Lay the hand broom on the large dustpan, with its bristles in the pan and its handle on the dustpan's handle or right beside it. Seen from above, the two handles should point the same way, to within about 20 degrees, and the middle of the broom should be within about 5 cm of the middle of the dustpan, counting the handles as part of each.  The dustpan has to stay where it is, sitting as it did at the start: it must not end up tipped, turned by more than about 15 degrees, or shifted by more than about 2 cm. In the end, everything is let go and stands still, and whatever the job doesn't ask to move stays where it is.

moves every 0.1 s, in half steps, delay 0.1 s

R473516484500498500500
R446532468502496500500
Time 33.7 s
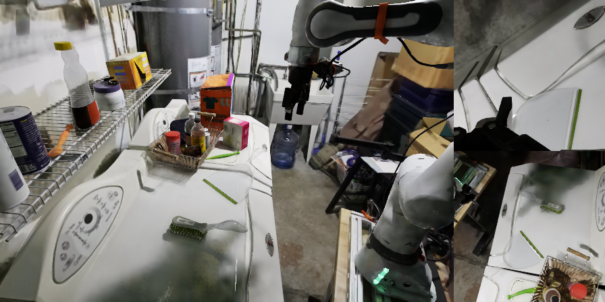C531 R561585440502599489436493423083e650520368

R406554447502492502500
R378570433504490502500
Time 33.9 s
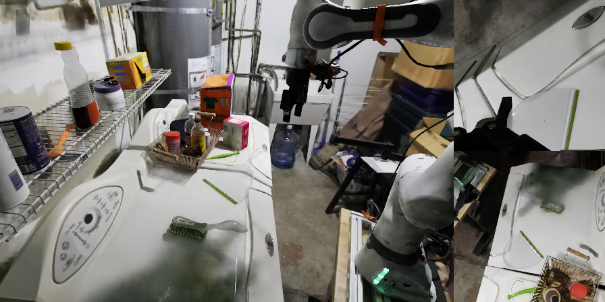C531 R556588437502600490439493421083e649520369

R365580426504486502500
R363582424504484502500
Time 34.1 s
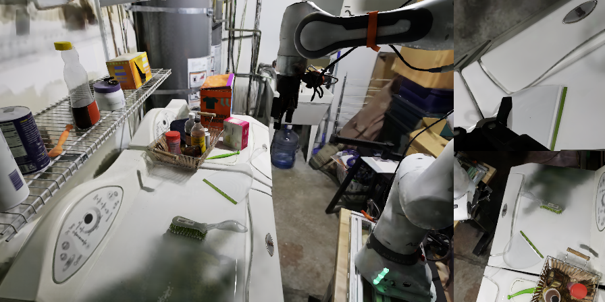C531 R549592433502600491441494419083e646519370

R363582426504484502500
R365582428504484502500
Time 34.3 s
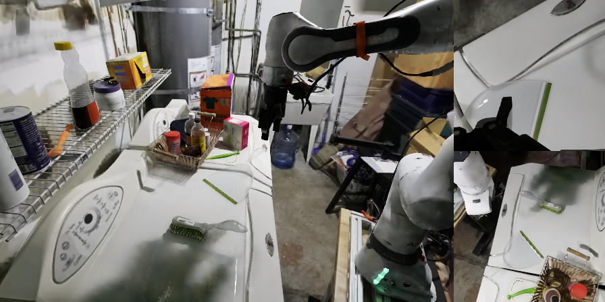C531 R539598427502600493446495416083e641519372

R365584428504482502500
R365584430504482502500
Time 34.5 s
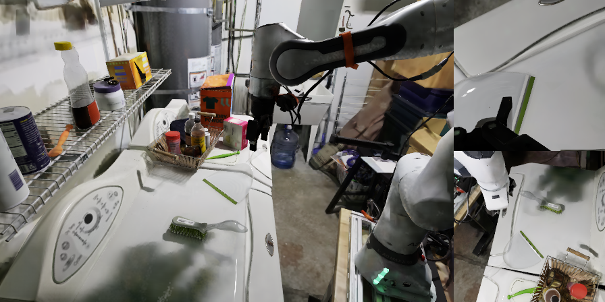C531 R530604421502600495450496413083e636518374

R363584432504482502500
R360584434502482502500
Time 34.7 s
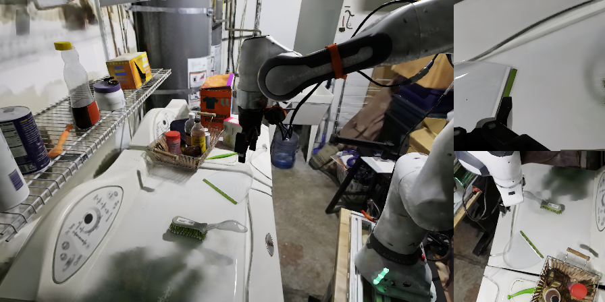C531 R521611415501600496455497411083e629518376

R360588436504482502500
R360592438504484502500
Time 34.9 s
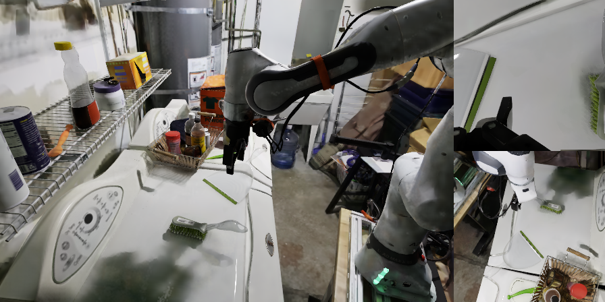C531 R511618410501600497460498408083e621519378

R366600442504486502500
R369604447506486500500
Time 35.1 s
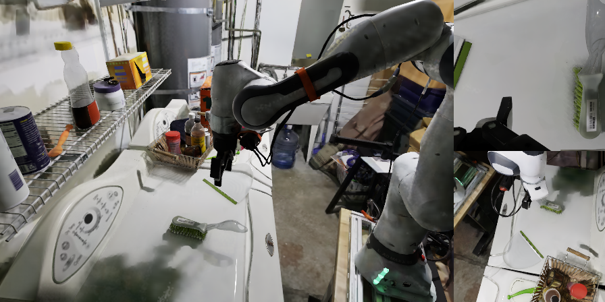C531 R502625404500600497465497406083e613521380

R389600460506490500500
R404592469504494500500
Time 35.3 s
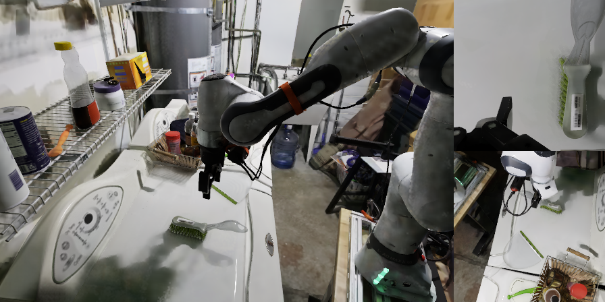C531 R494633399500600498469498405083e604523381

R427572481
R443554488
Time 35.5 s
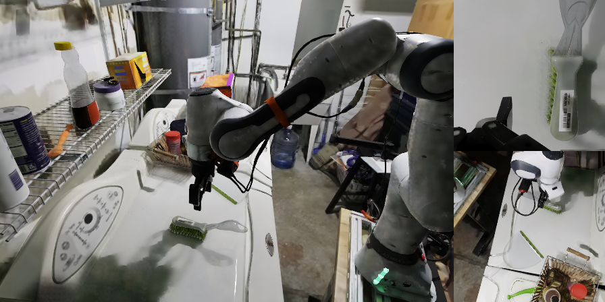C531 R488640396500600498471499404083e597527382

R460528497
R472510500
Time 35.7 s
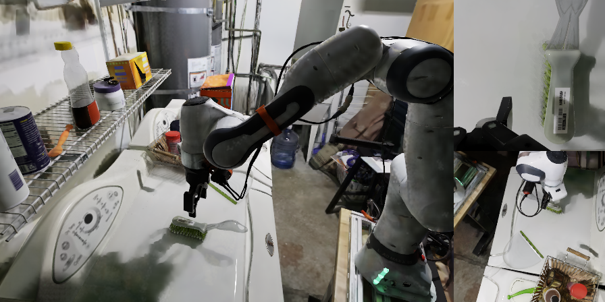C531 R485645395501600498471498404083e593529383

R482498503
R486494503
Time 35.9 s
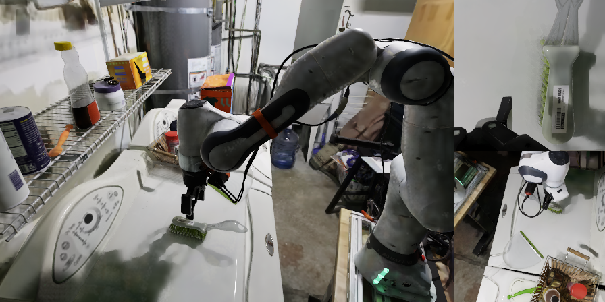C531 R484646395501600498471499404083e591530384

R490494501
R496498500
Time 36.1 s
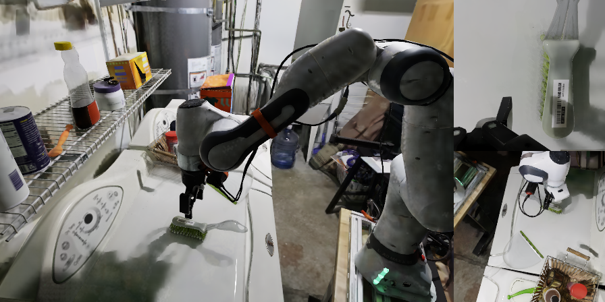C531 R483645395500600499471499404083e591530384

hold
R502504500
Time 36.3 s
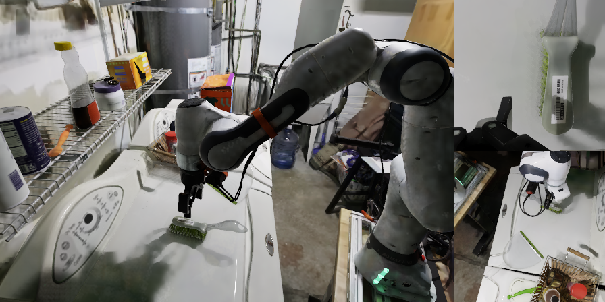C531 R482645395500600500470499404083e591530384

hold
hold
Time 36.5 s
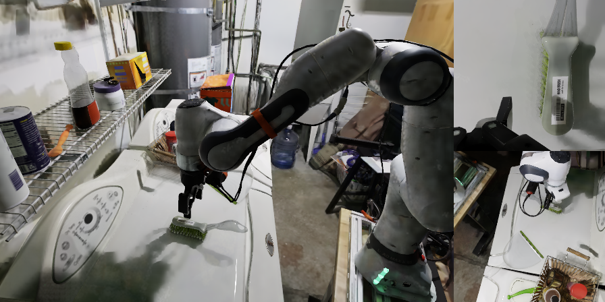C531 R482645395500600500470500404083e591530384

hold
hold
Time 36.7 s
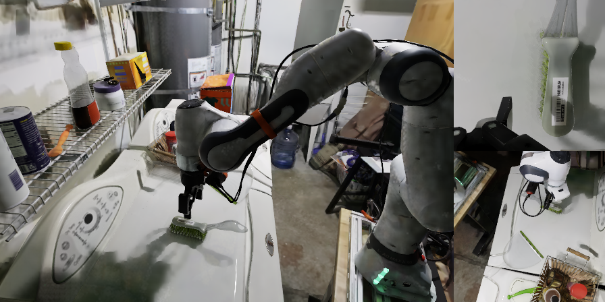C531 R482646395500600500470500404083e590530384

hold
R502528496
R502552494
R503554492
R505562492500500500486
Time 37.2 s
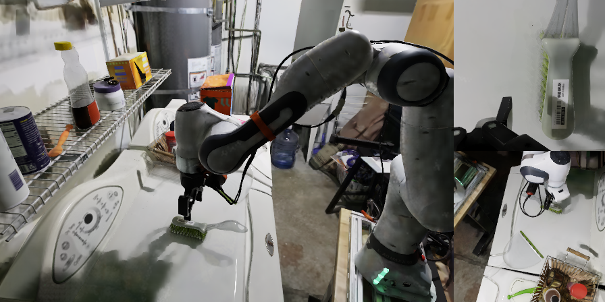C531 R482648395500600499470500404083e589531384

R506558494500500500486
R506552494502500502488
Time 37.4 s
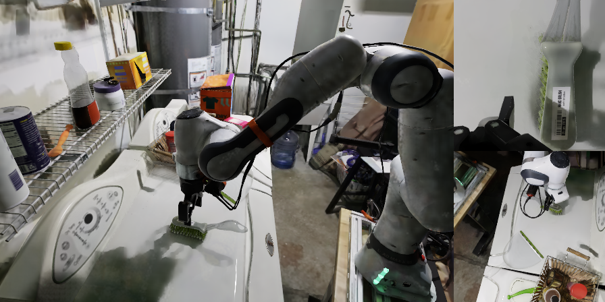C531 R482654394501600499471499404072e587533384

R506540496
R506532496502500502494
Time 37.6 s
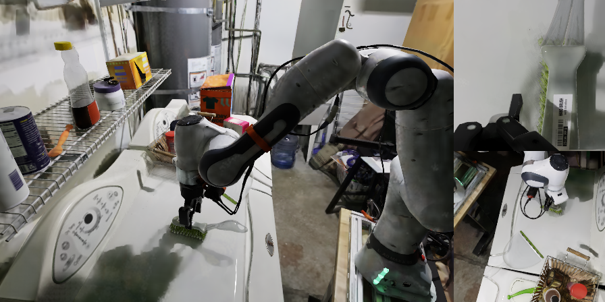C531 R482657394500600499471500404069e585534385

R508526499500500502494
R508524501500500500495
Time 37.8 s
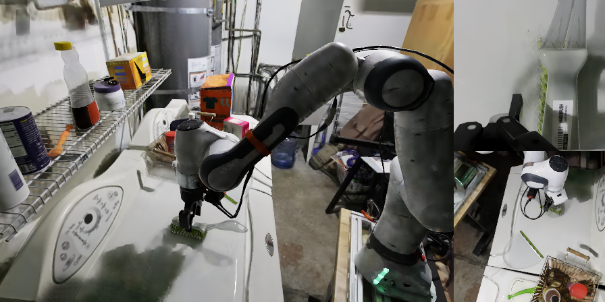C531 R482659394500600500471500404066e584535385

R508524503
R508518503
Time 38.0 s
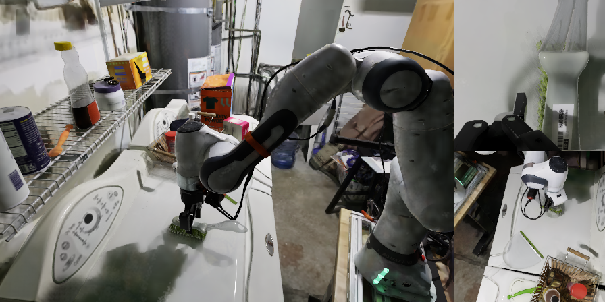C531 R482661393500600499471500404063e584535385

R506518502
R506518504
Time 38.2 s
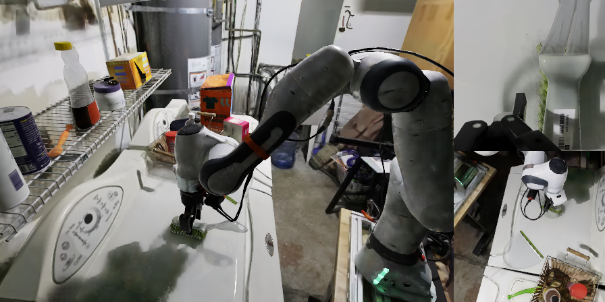C531 R482662393501600499471499404064e583536385

R506518504
R506514504502500502460
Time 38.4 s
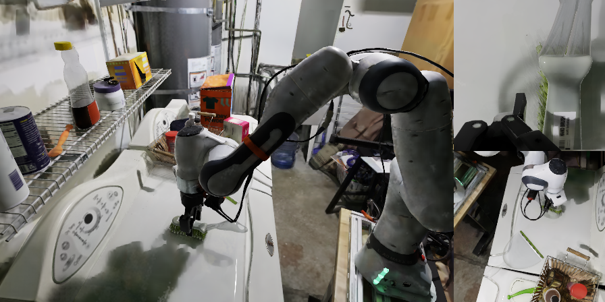C531 R482663393501600499471499404064e583536385

R506508504502500502460
R508504505502500502460
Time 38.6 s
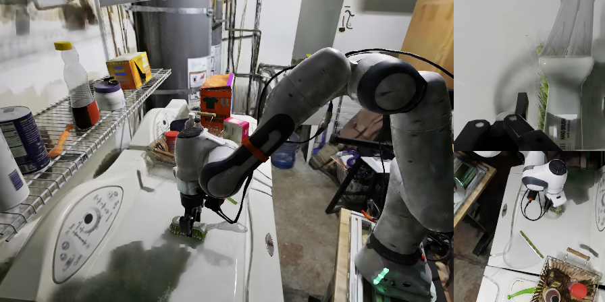C531 R482664393501600499471499404057e582536385

R508502505502500502460
R508502505502502502460
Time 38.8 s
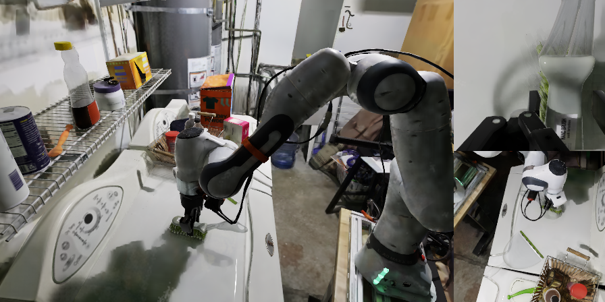C531 R482665393500600499471499404039e582536385

R510500503500502500465
R508498501500500500471
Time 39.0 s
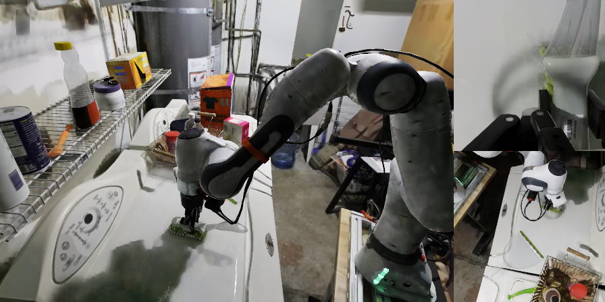C531 R482665394500600500471500404028e582536385

R508498501500500500471
R508498501500500500471
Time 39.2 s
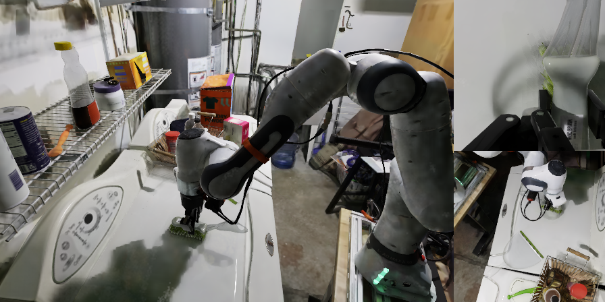C531 R482665394500600500471500404028e582536385

R508498501
R506498500
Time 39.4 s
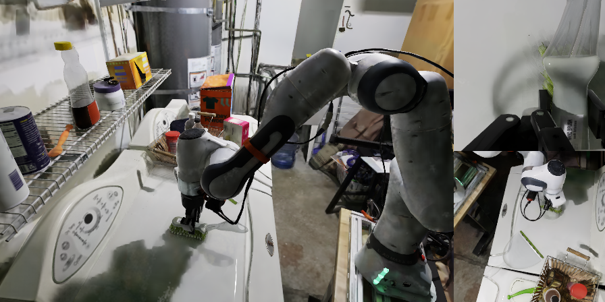C531 R482665394499600500471500404028e582536385

hold
hold
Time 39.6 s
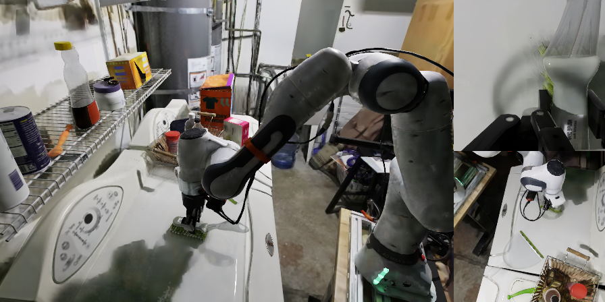C531 R483665394500600500470500404028e583536385

hold
hold
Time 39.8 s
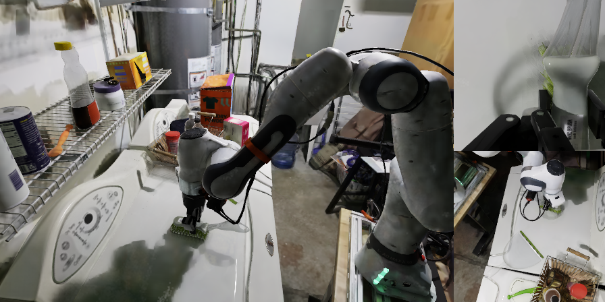C531 R483665394500600500470500404028e583536385

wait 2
R500474500
R500448502
R511404521500488498490
R521366540500478494490
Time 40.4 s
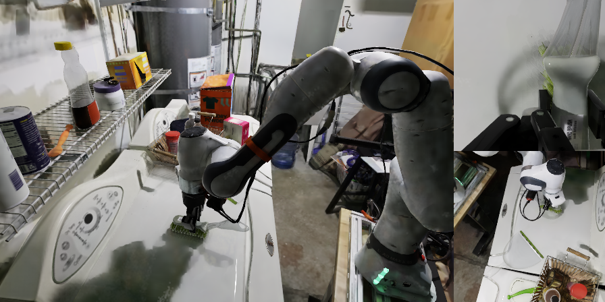C531 R483662394499600500471500404028e584535385

R542368581501460492490
R558384616499448490490
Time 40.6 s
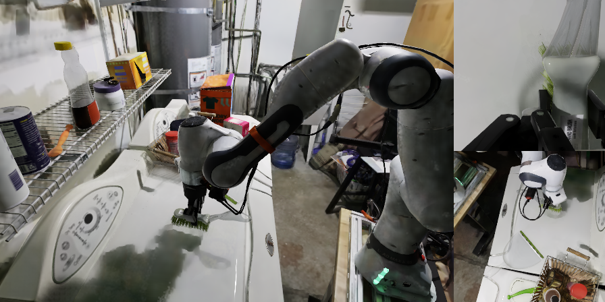C531 R485654397501600502476502403028e588532384

R572428644499438488490
R577464652499432488490
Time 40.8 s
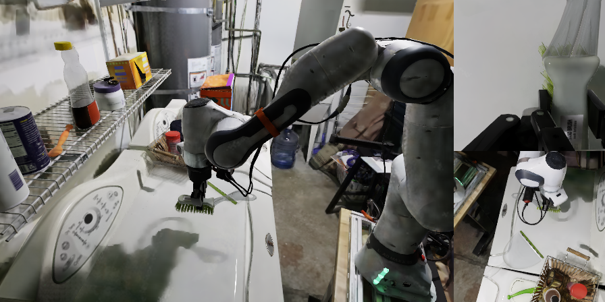C531 R489645406503600503489503401028e593529385

R577490650499428486490
R578500646501426486490
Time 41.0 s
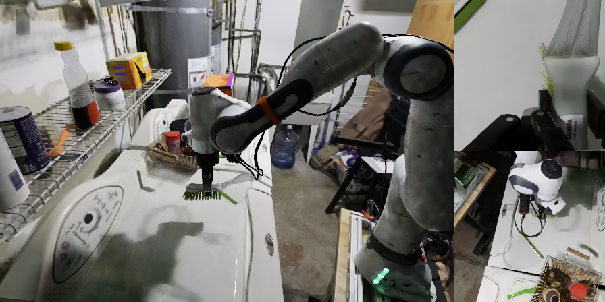C531 R494642418505600503506503400028e596528387

R576498646503424486490
R575494650503424486490
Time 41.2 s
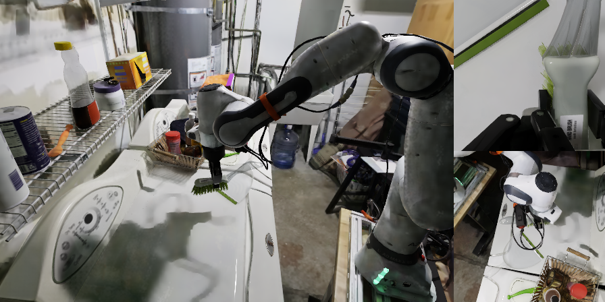C531 R500643429507600504523502403028e598527390

R577496654503426486490
R579498656503430486490
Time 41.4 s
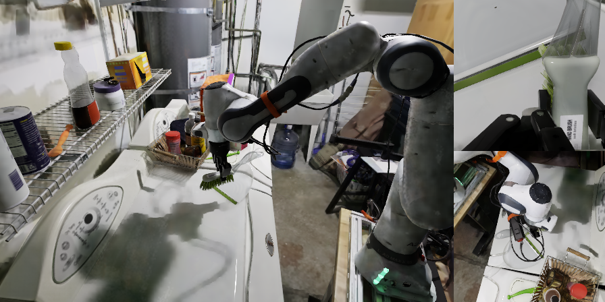C531 R506643440509599506541502409028e599527392

R570504641503442488490
R559512625503454492490
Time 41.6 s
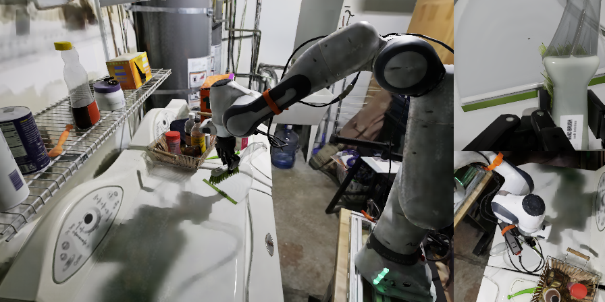C531 R512643452511599509555501417028e600528394

R539518595502468496490
R523522574502480498490
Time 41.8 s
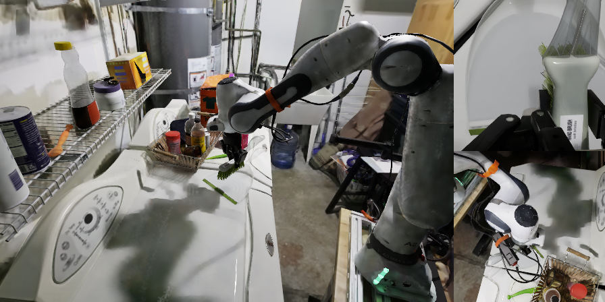C531 R518644460513599510564500423028e601528396

R507518547502488498490
R496512530502492500490
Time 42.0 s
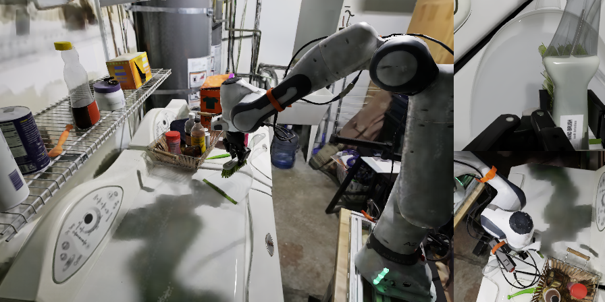C531 R521645465513599510566499425028e601528397

R488506521502492500490
R487502519502494502490
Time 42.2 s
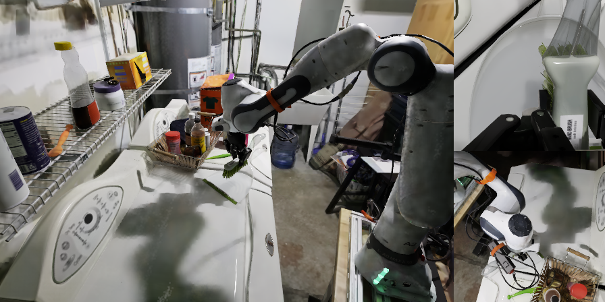C531 R522646466513599510567499426028e601528398

R487502519502494502490
R487502517
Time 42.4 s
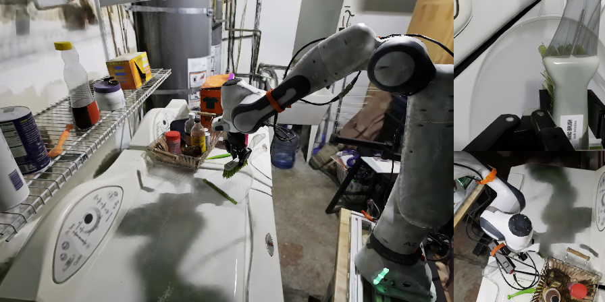C531 R522646466513599511568499426028e601528398

R489502517
R489502513
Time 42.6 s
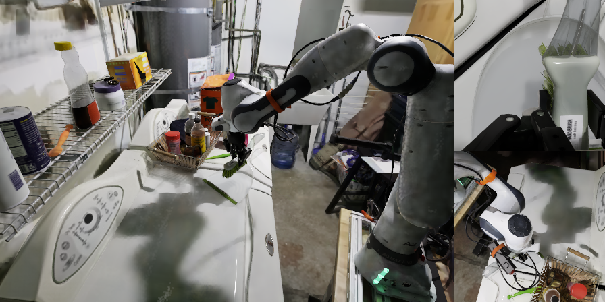C531 R521646467512599511569500427028e601529398

R491502507
R494502504
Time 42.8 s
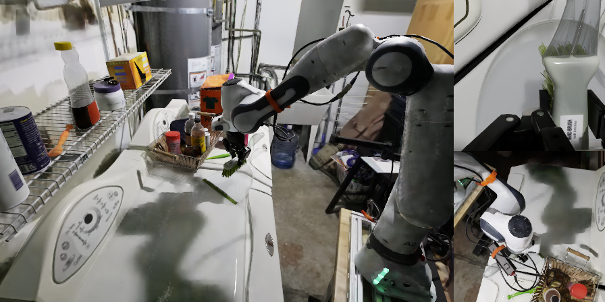C531 R521646468512599512569500428028e600529399

hold
hold
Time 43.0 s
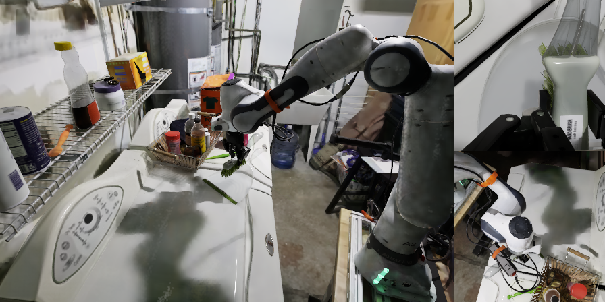C531 R520646468512599512569500428028e600529399

hold
hold
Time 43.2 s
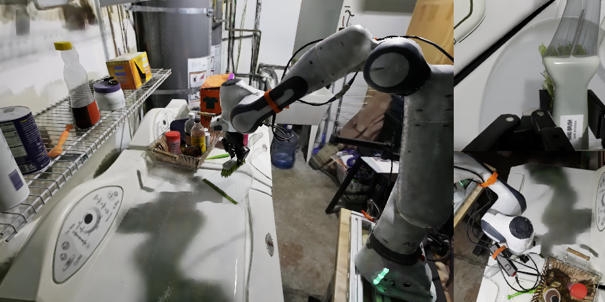C531 R520647468512599512569500428028e600529400

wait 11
R501518492
R501536490
R499540490
R495546492
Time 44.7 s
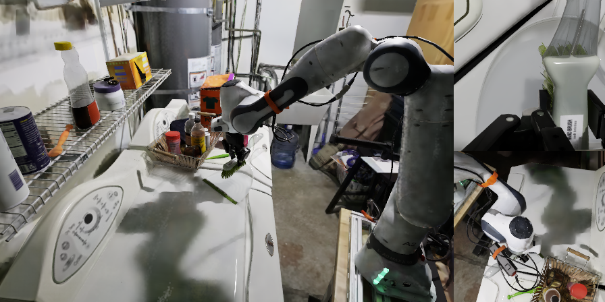C531 R520648468513599511569499428028e599529400

R492546493
R492544495
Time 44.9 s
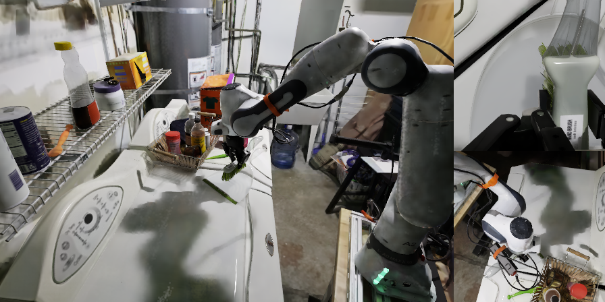C531 R521651467513599511570499428028e599530400

R492536495
R492532495
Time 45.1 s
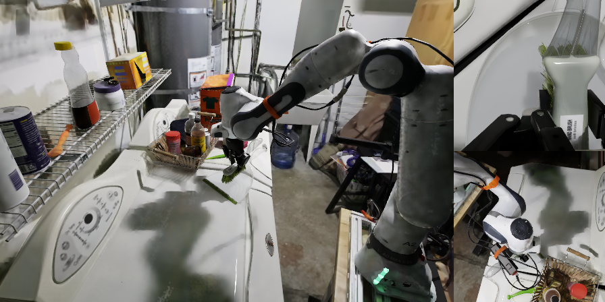C531 R521653467513599511570499429028e598531401

R492528497
R492528497
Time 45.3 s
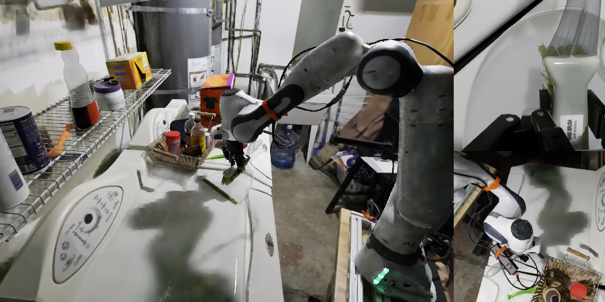C531 R520655467513599511570499429028e597531401

R492524497
R492524497
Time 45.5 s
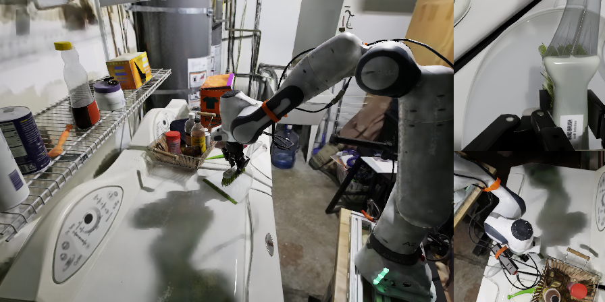C531 R520657466513599511570499429028e597532402

R494526498
R494520498
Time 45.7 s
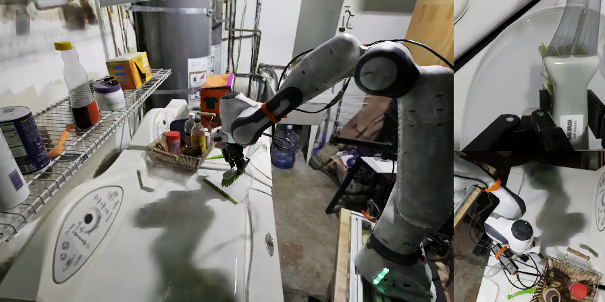C531 R520658466513599511570499429028e596532402

R494516500
R494512500
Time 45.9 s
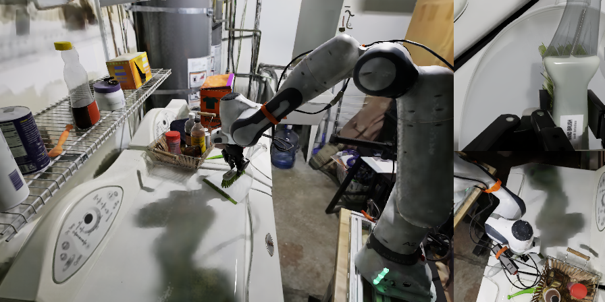C531 R520659466513599511570499429028e596532402

R494510500
R494510500
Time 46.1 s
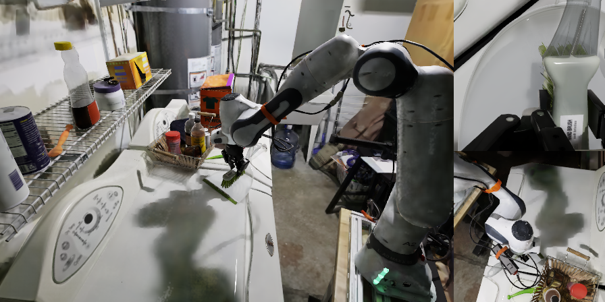C531 R520659466513599511570499429028e596532402

R494510500
R494508500
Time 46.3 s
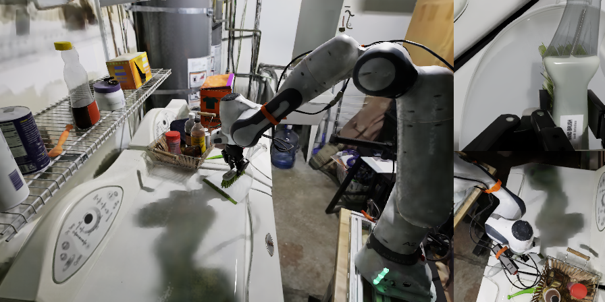C531 R520659466512599511570499428028e596532402

R496506498
R496502498
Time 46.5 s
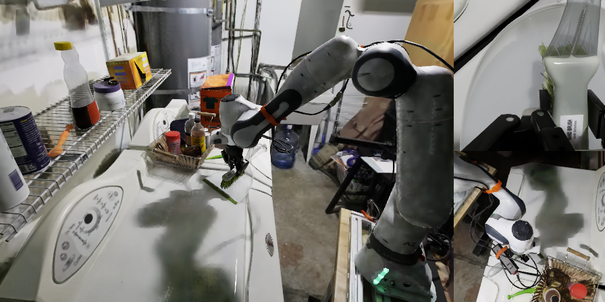C531 R520660466512599511569500428028e595533403

hold
hold
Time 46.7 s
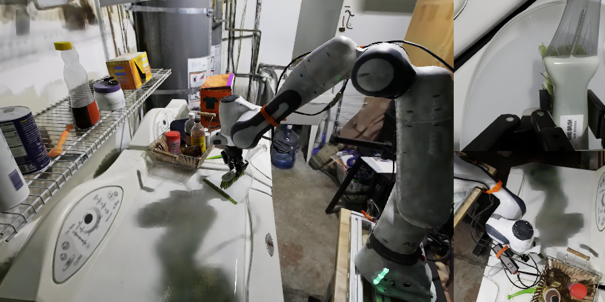C531 R519660466512599511569500428028e595533403

hold
R502498502
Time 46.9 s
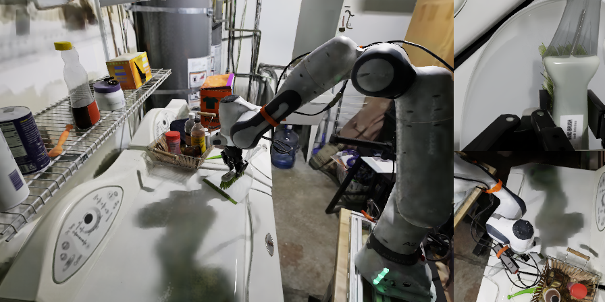C531 R519660466512599511569500428028e595533403

R502498502
hold
hold
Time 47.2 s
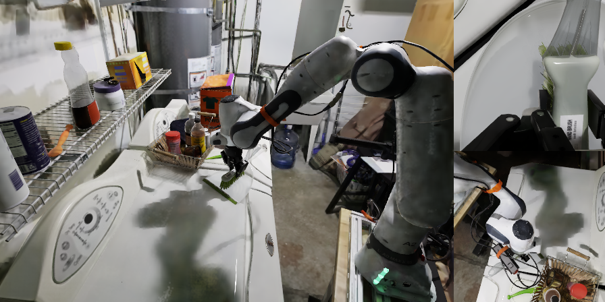C531 R519660466512599511569500428028e595533403

R502498502500500498528
R502498502500500498528
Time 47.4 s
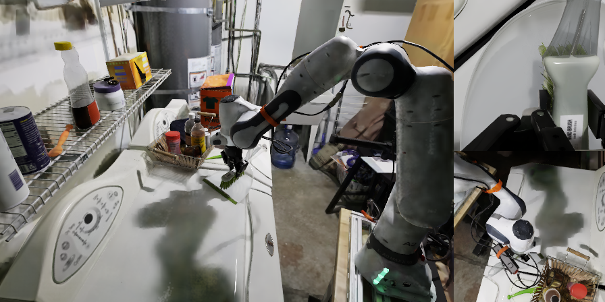C531 R519660466512599512569500428028e595533402

R502498502500500498528
R500498500500500500521
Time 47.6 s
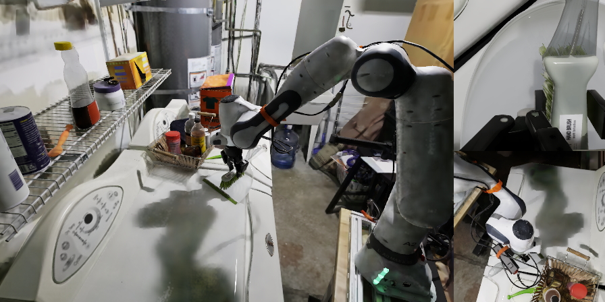C531 R520660466512599512569500428039e595533402

R500498498500500500513
hold
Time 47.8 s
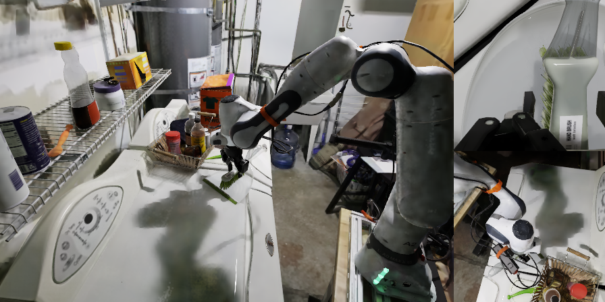C531 R520660466512599512569500428054e595533402

hold
hold
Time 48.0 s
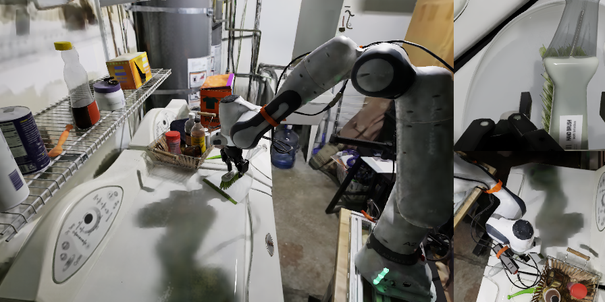C531 R520660466512599512569500428056e595533402

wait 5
R500472500
R500444500
R502406498
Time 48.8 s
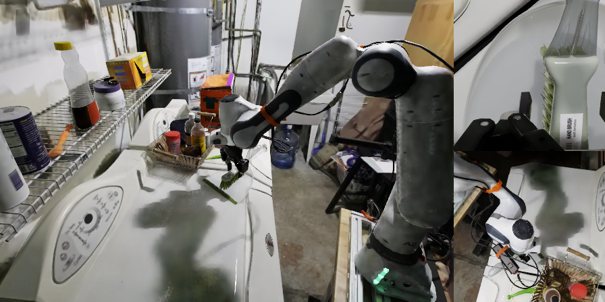C531 R519659467512599512569500428056e596532402

R502378496
R503362492
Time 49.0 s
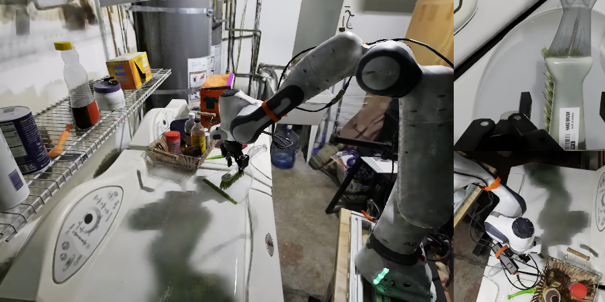C531 R519652467512598513569501427056e598531400

R501360490
R501404488494498500500
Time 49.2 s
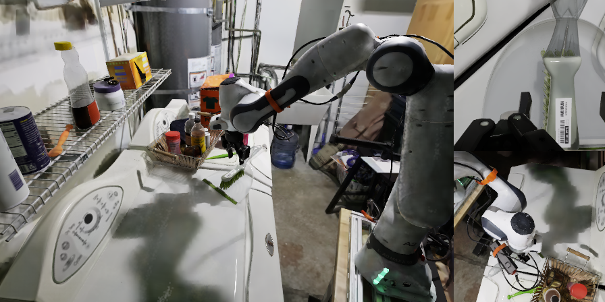C531 R520642468513598514568502427056e601528398

R499450486492496499500
R497490486492496499500
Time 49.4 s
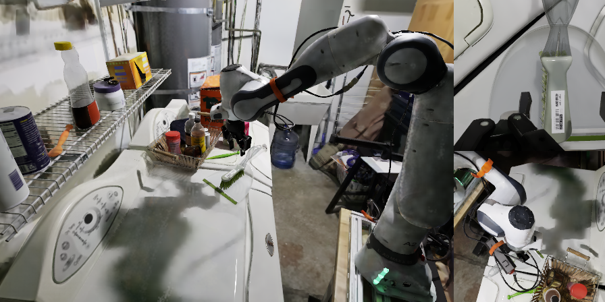C531 R520633468513598515568502426056e604526395

R495510488492496499500
R495514490492496501500
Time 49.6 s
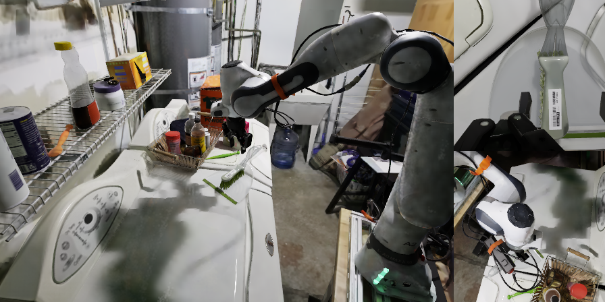C531 R520631467513598515568502426056e605526395

R495512490492496501500
R494512494494496502500
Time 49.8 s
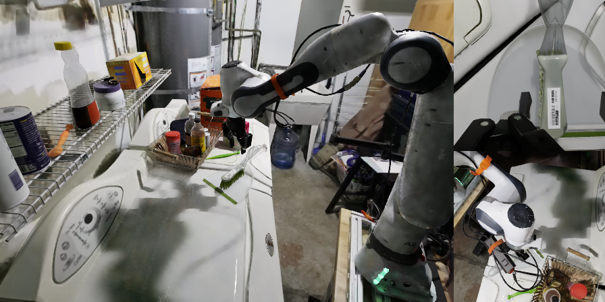C531 R520631467513598514568501427056e605526395

R496508498
R498504500
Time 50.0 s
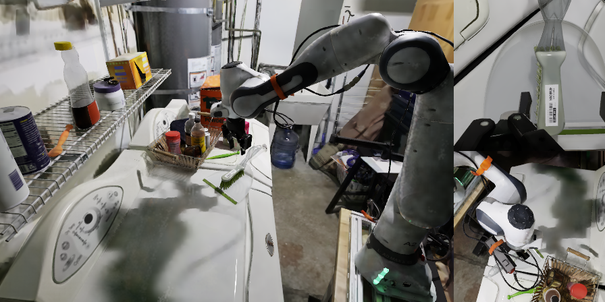C531 R520632466513598513569500427056e604526395

hold
R498498504
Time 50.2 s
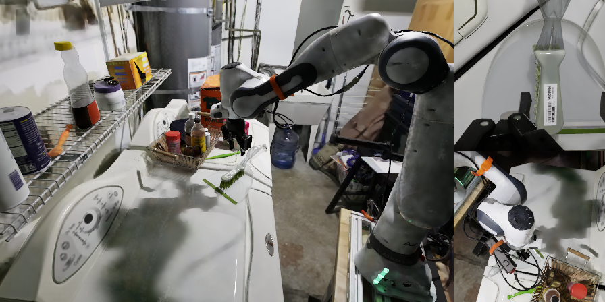C531 R520633466513598512569500428056e604526395

R498498504
R498498504
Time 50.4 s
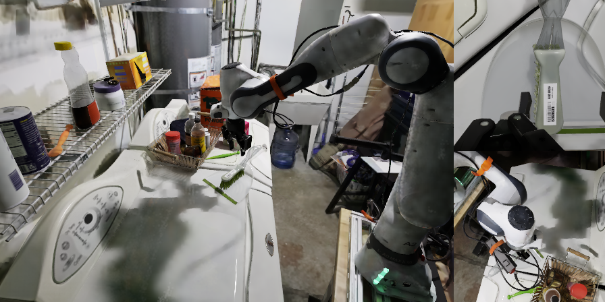C531 R520633466513598512569500428056e604526395

R498498504
R498498504
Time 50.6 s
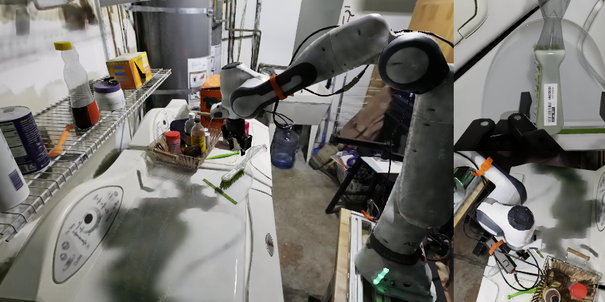C531 R520633466513598512569500428056e604526395

hold
hold
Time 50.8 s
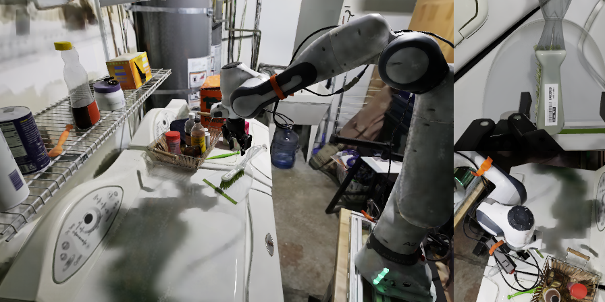C531 R520632466513598512569500428056e604526395

hold
hold
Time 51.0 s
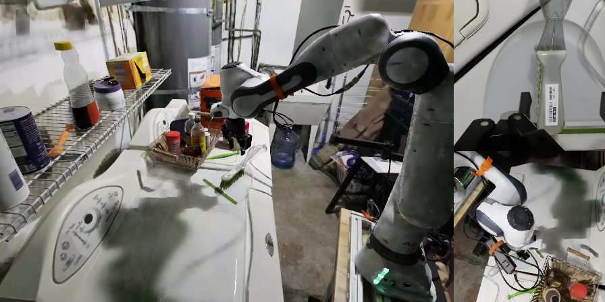C531 R520632466513599512569500428056e604526395

hold
hold
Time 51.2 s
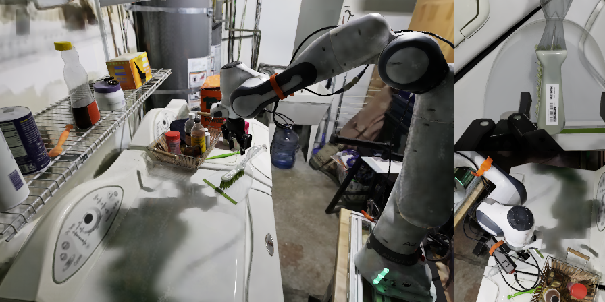C531 R520632466512599512569500428056e604526395

hold
hold
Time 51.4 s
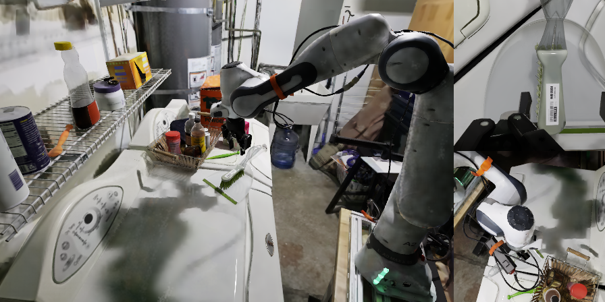C531 R519632466512599512569500428056e604526395

hold
hold
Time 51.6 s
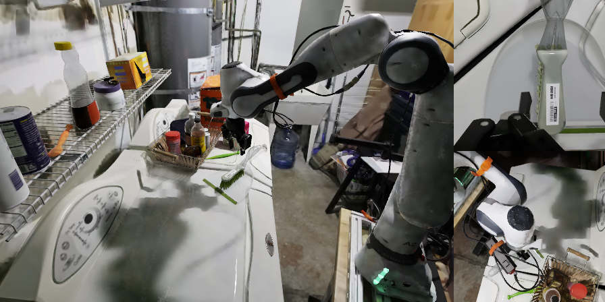C531 R519632466512599512569500428056e604526395

hold
hold
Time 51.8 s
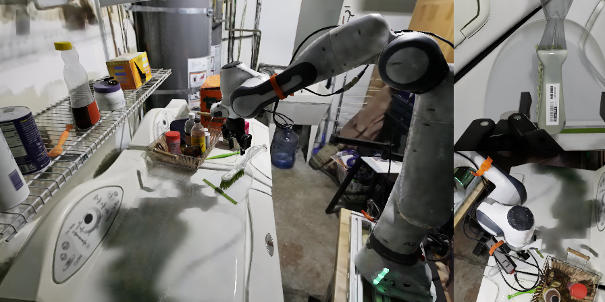C531 R519632466512599512569500428056e604526395

done
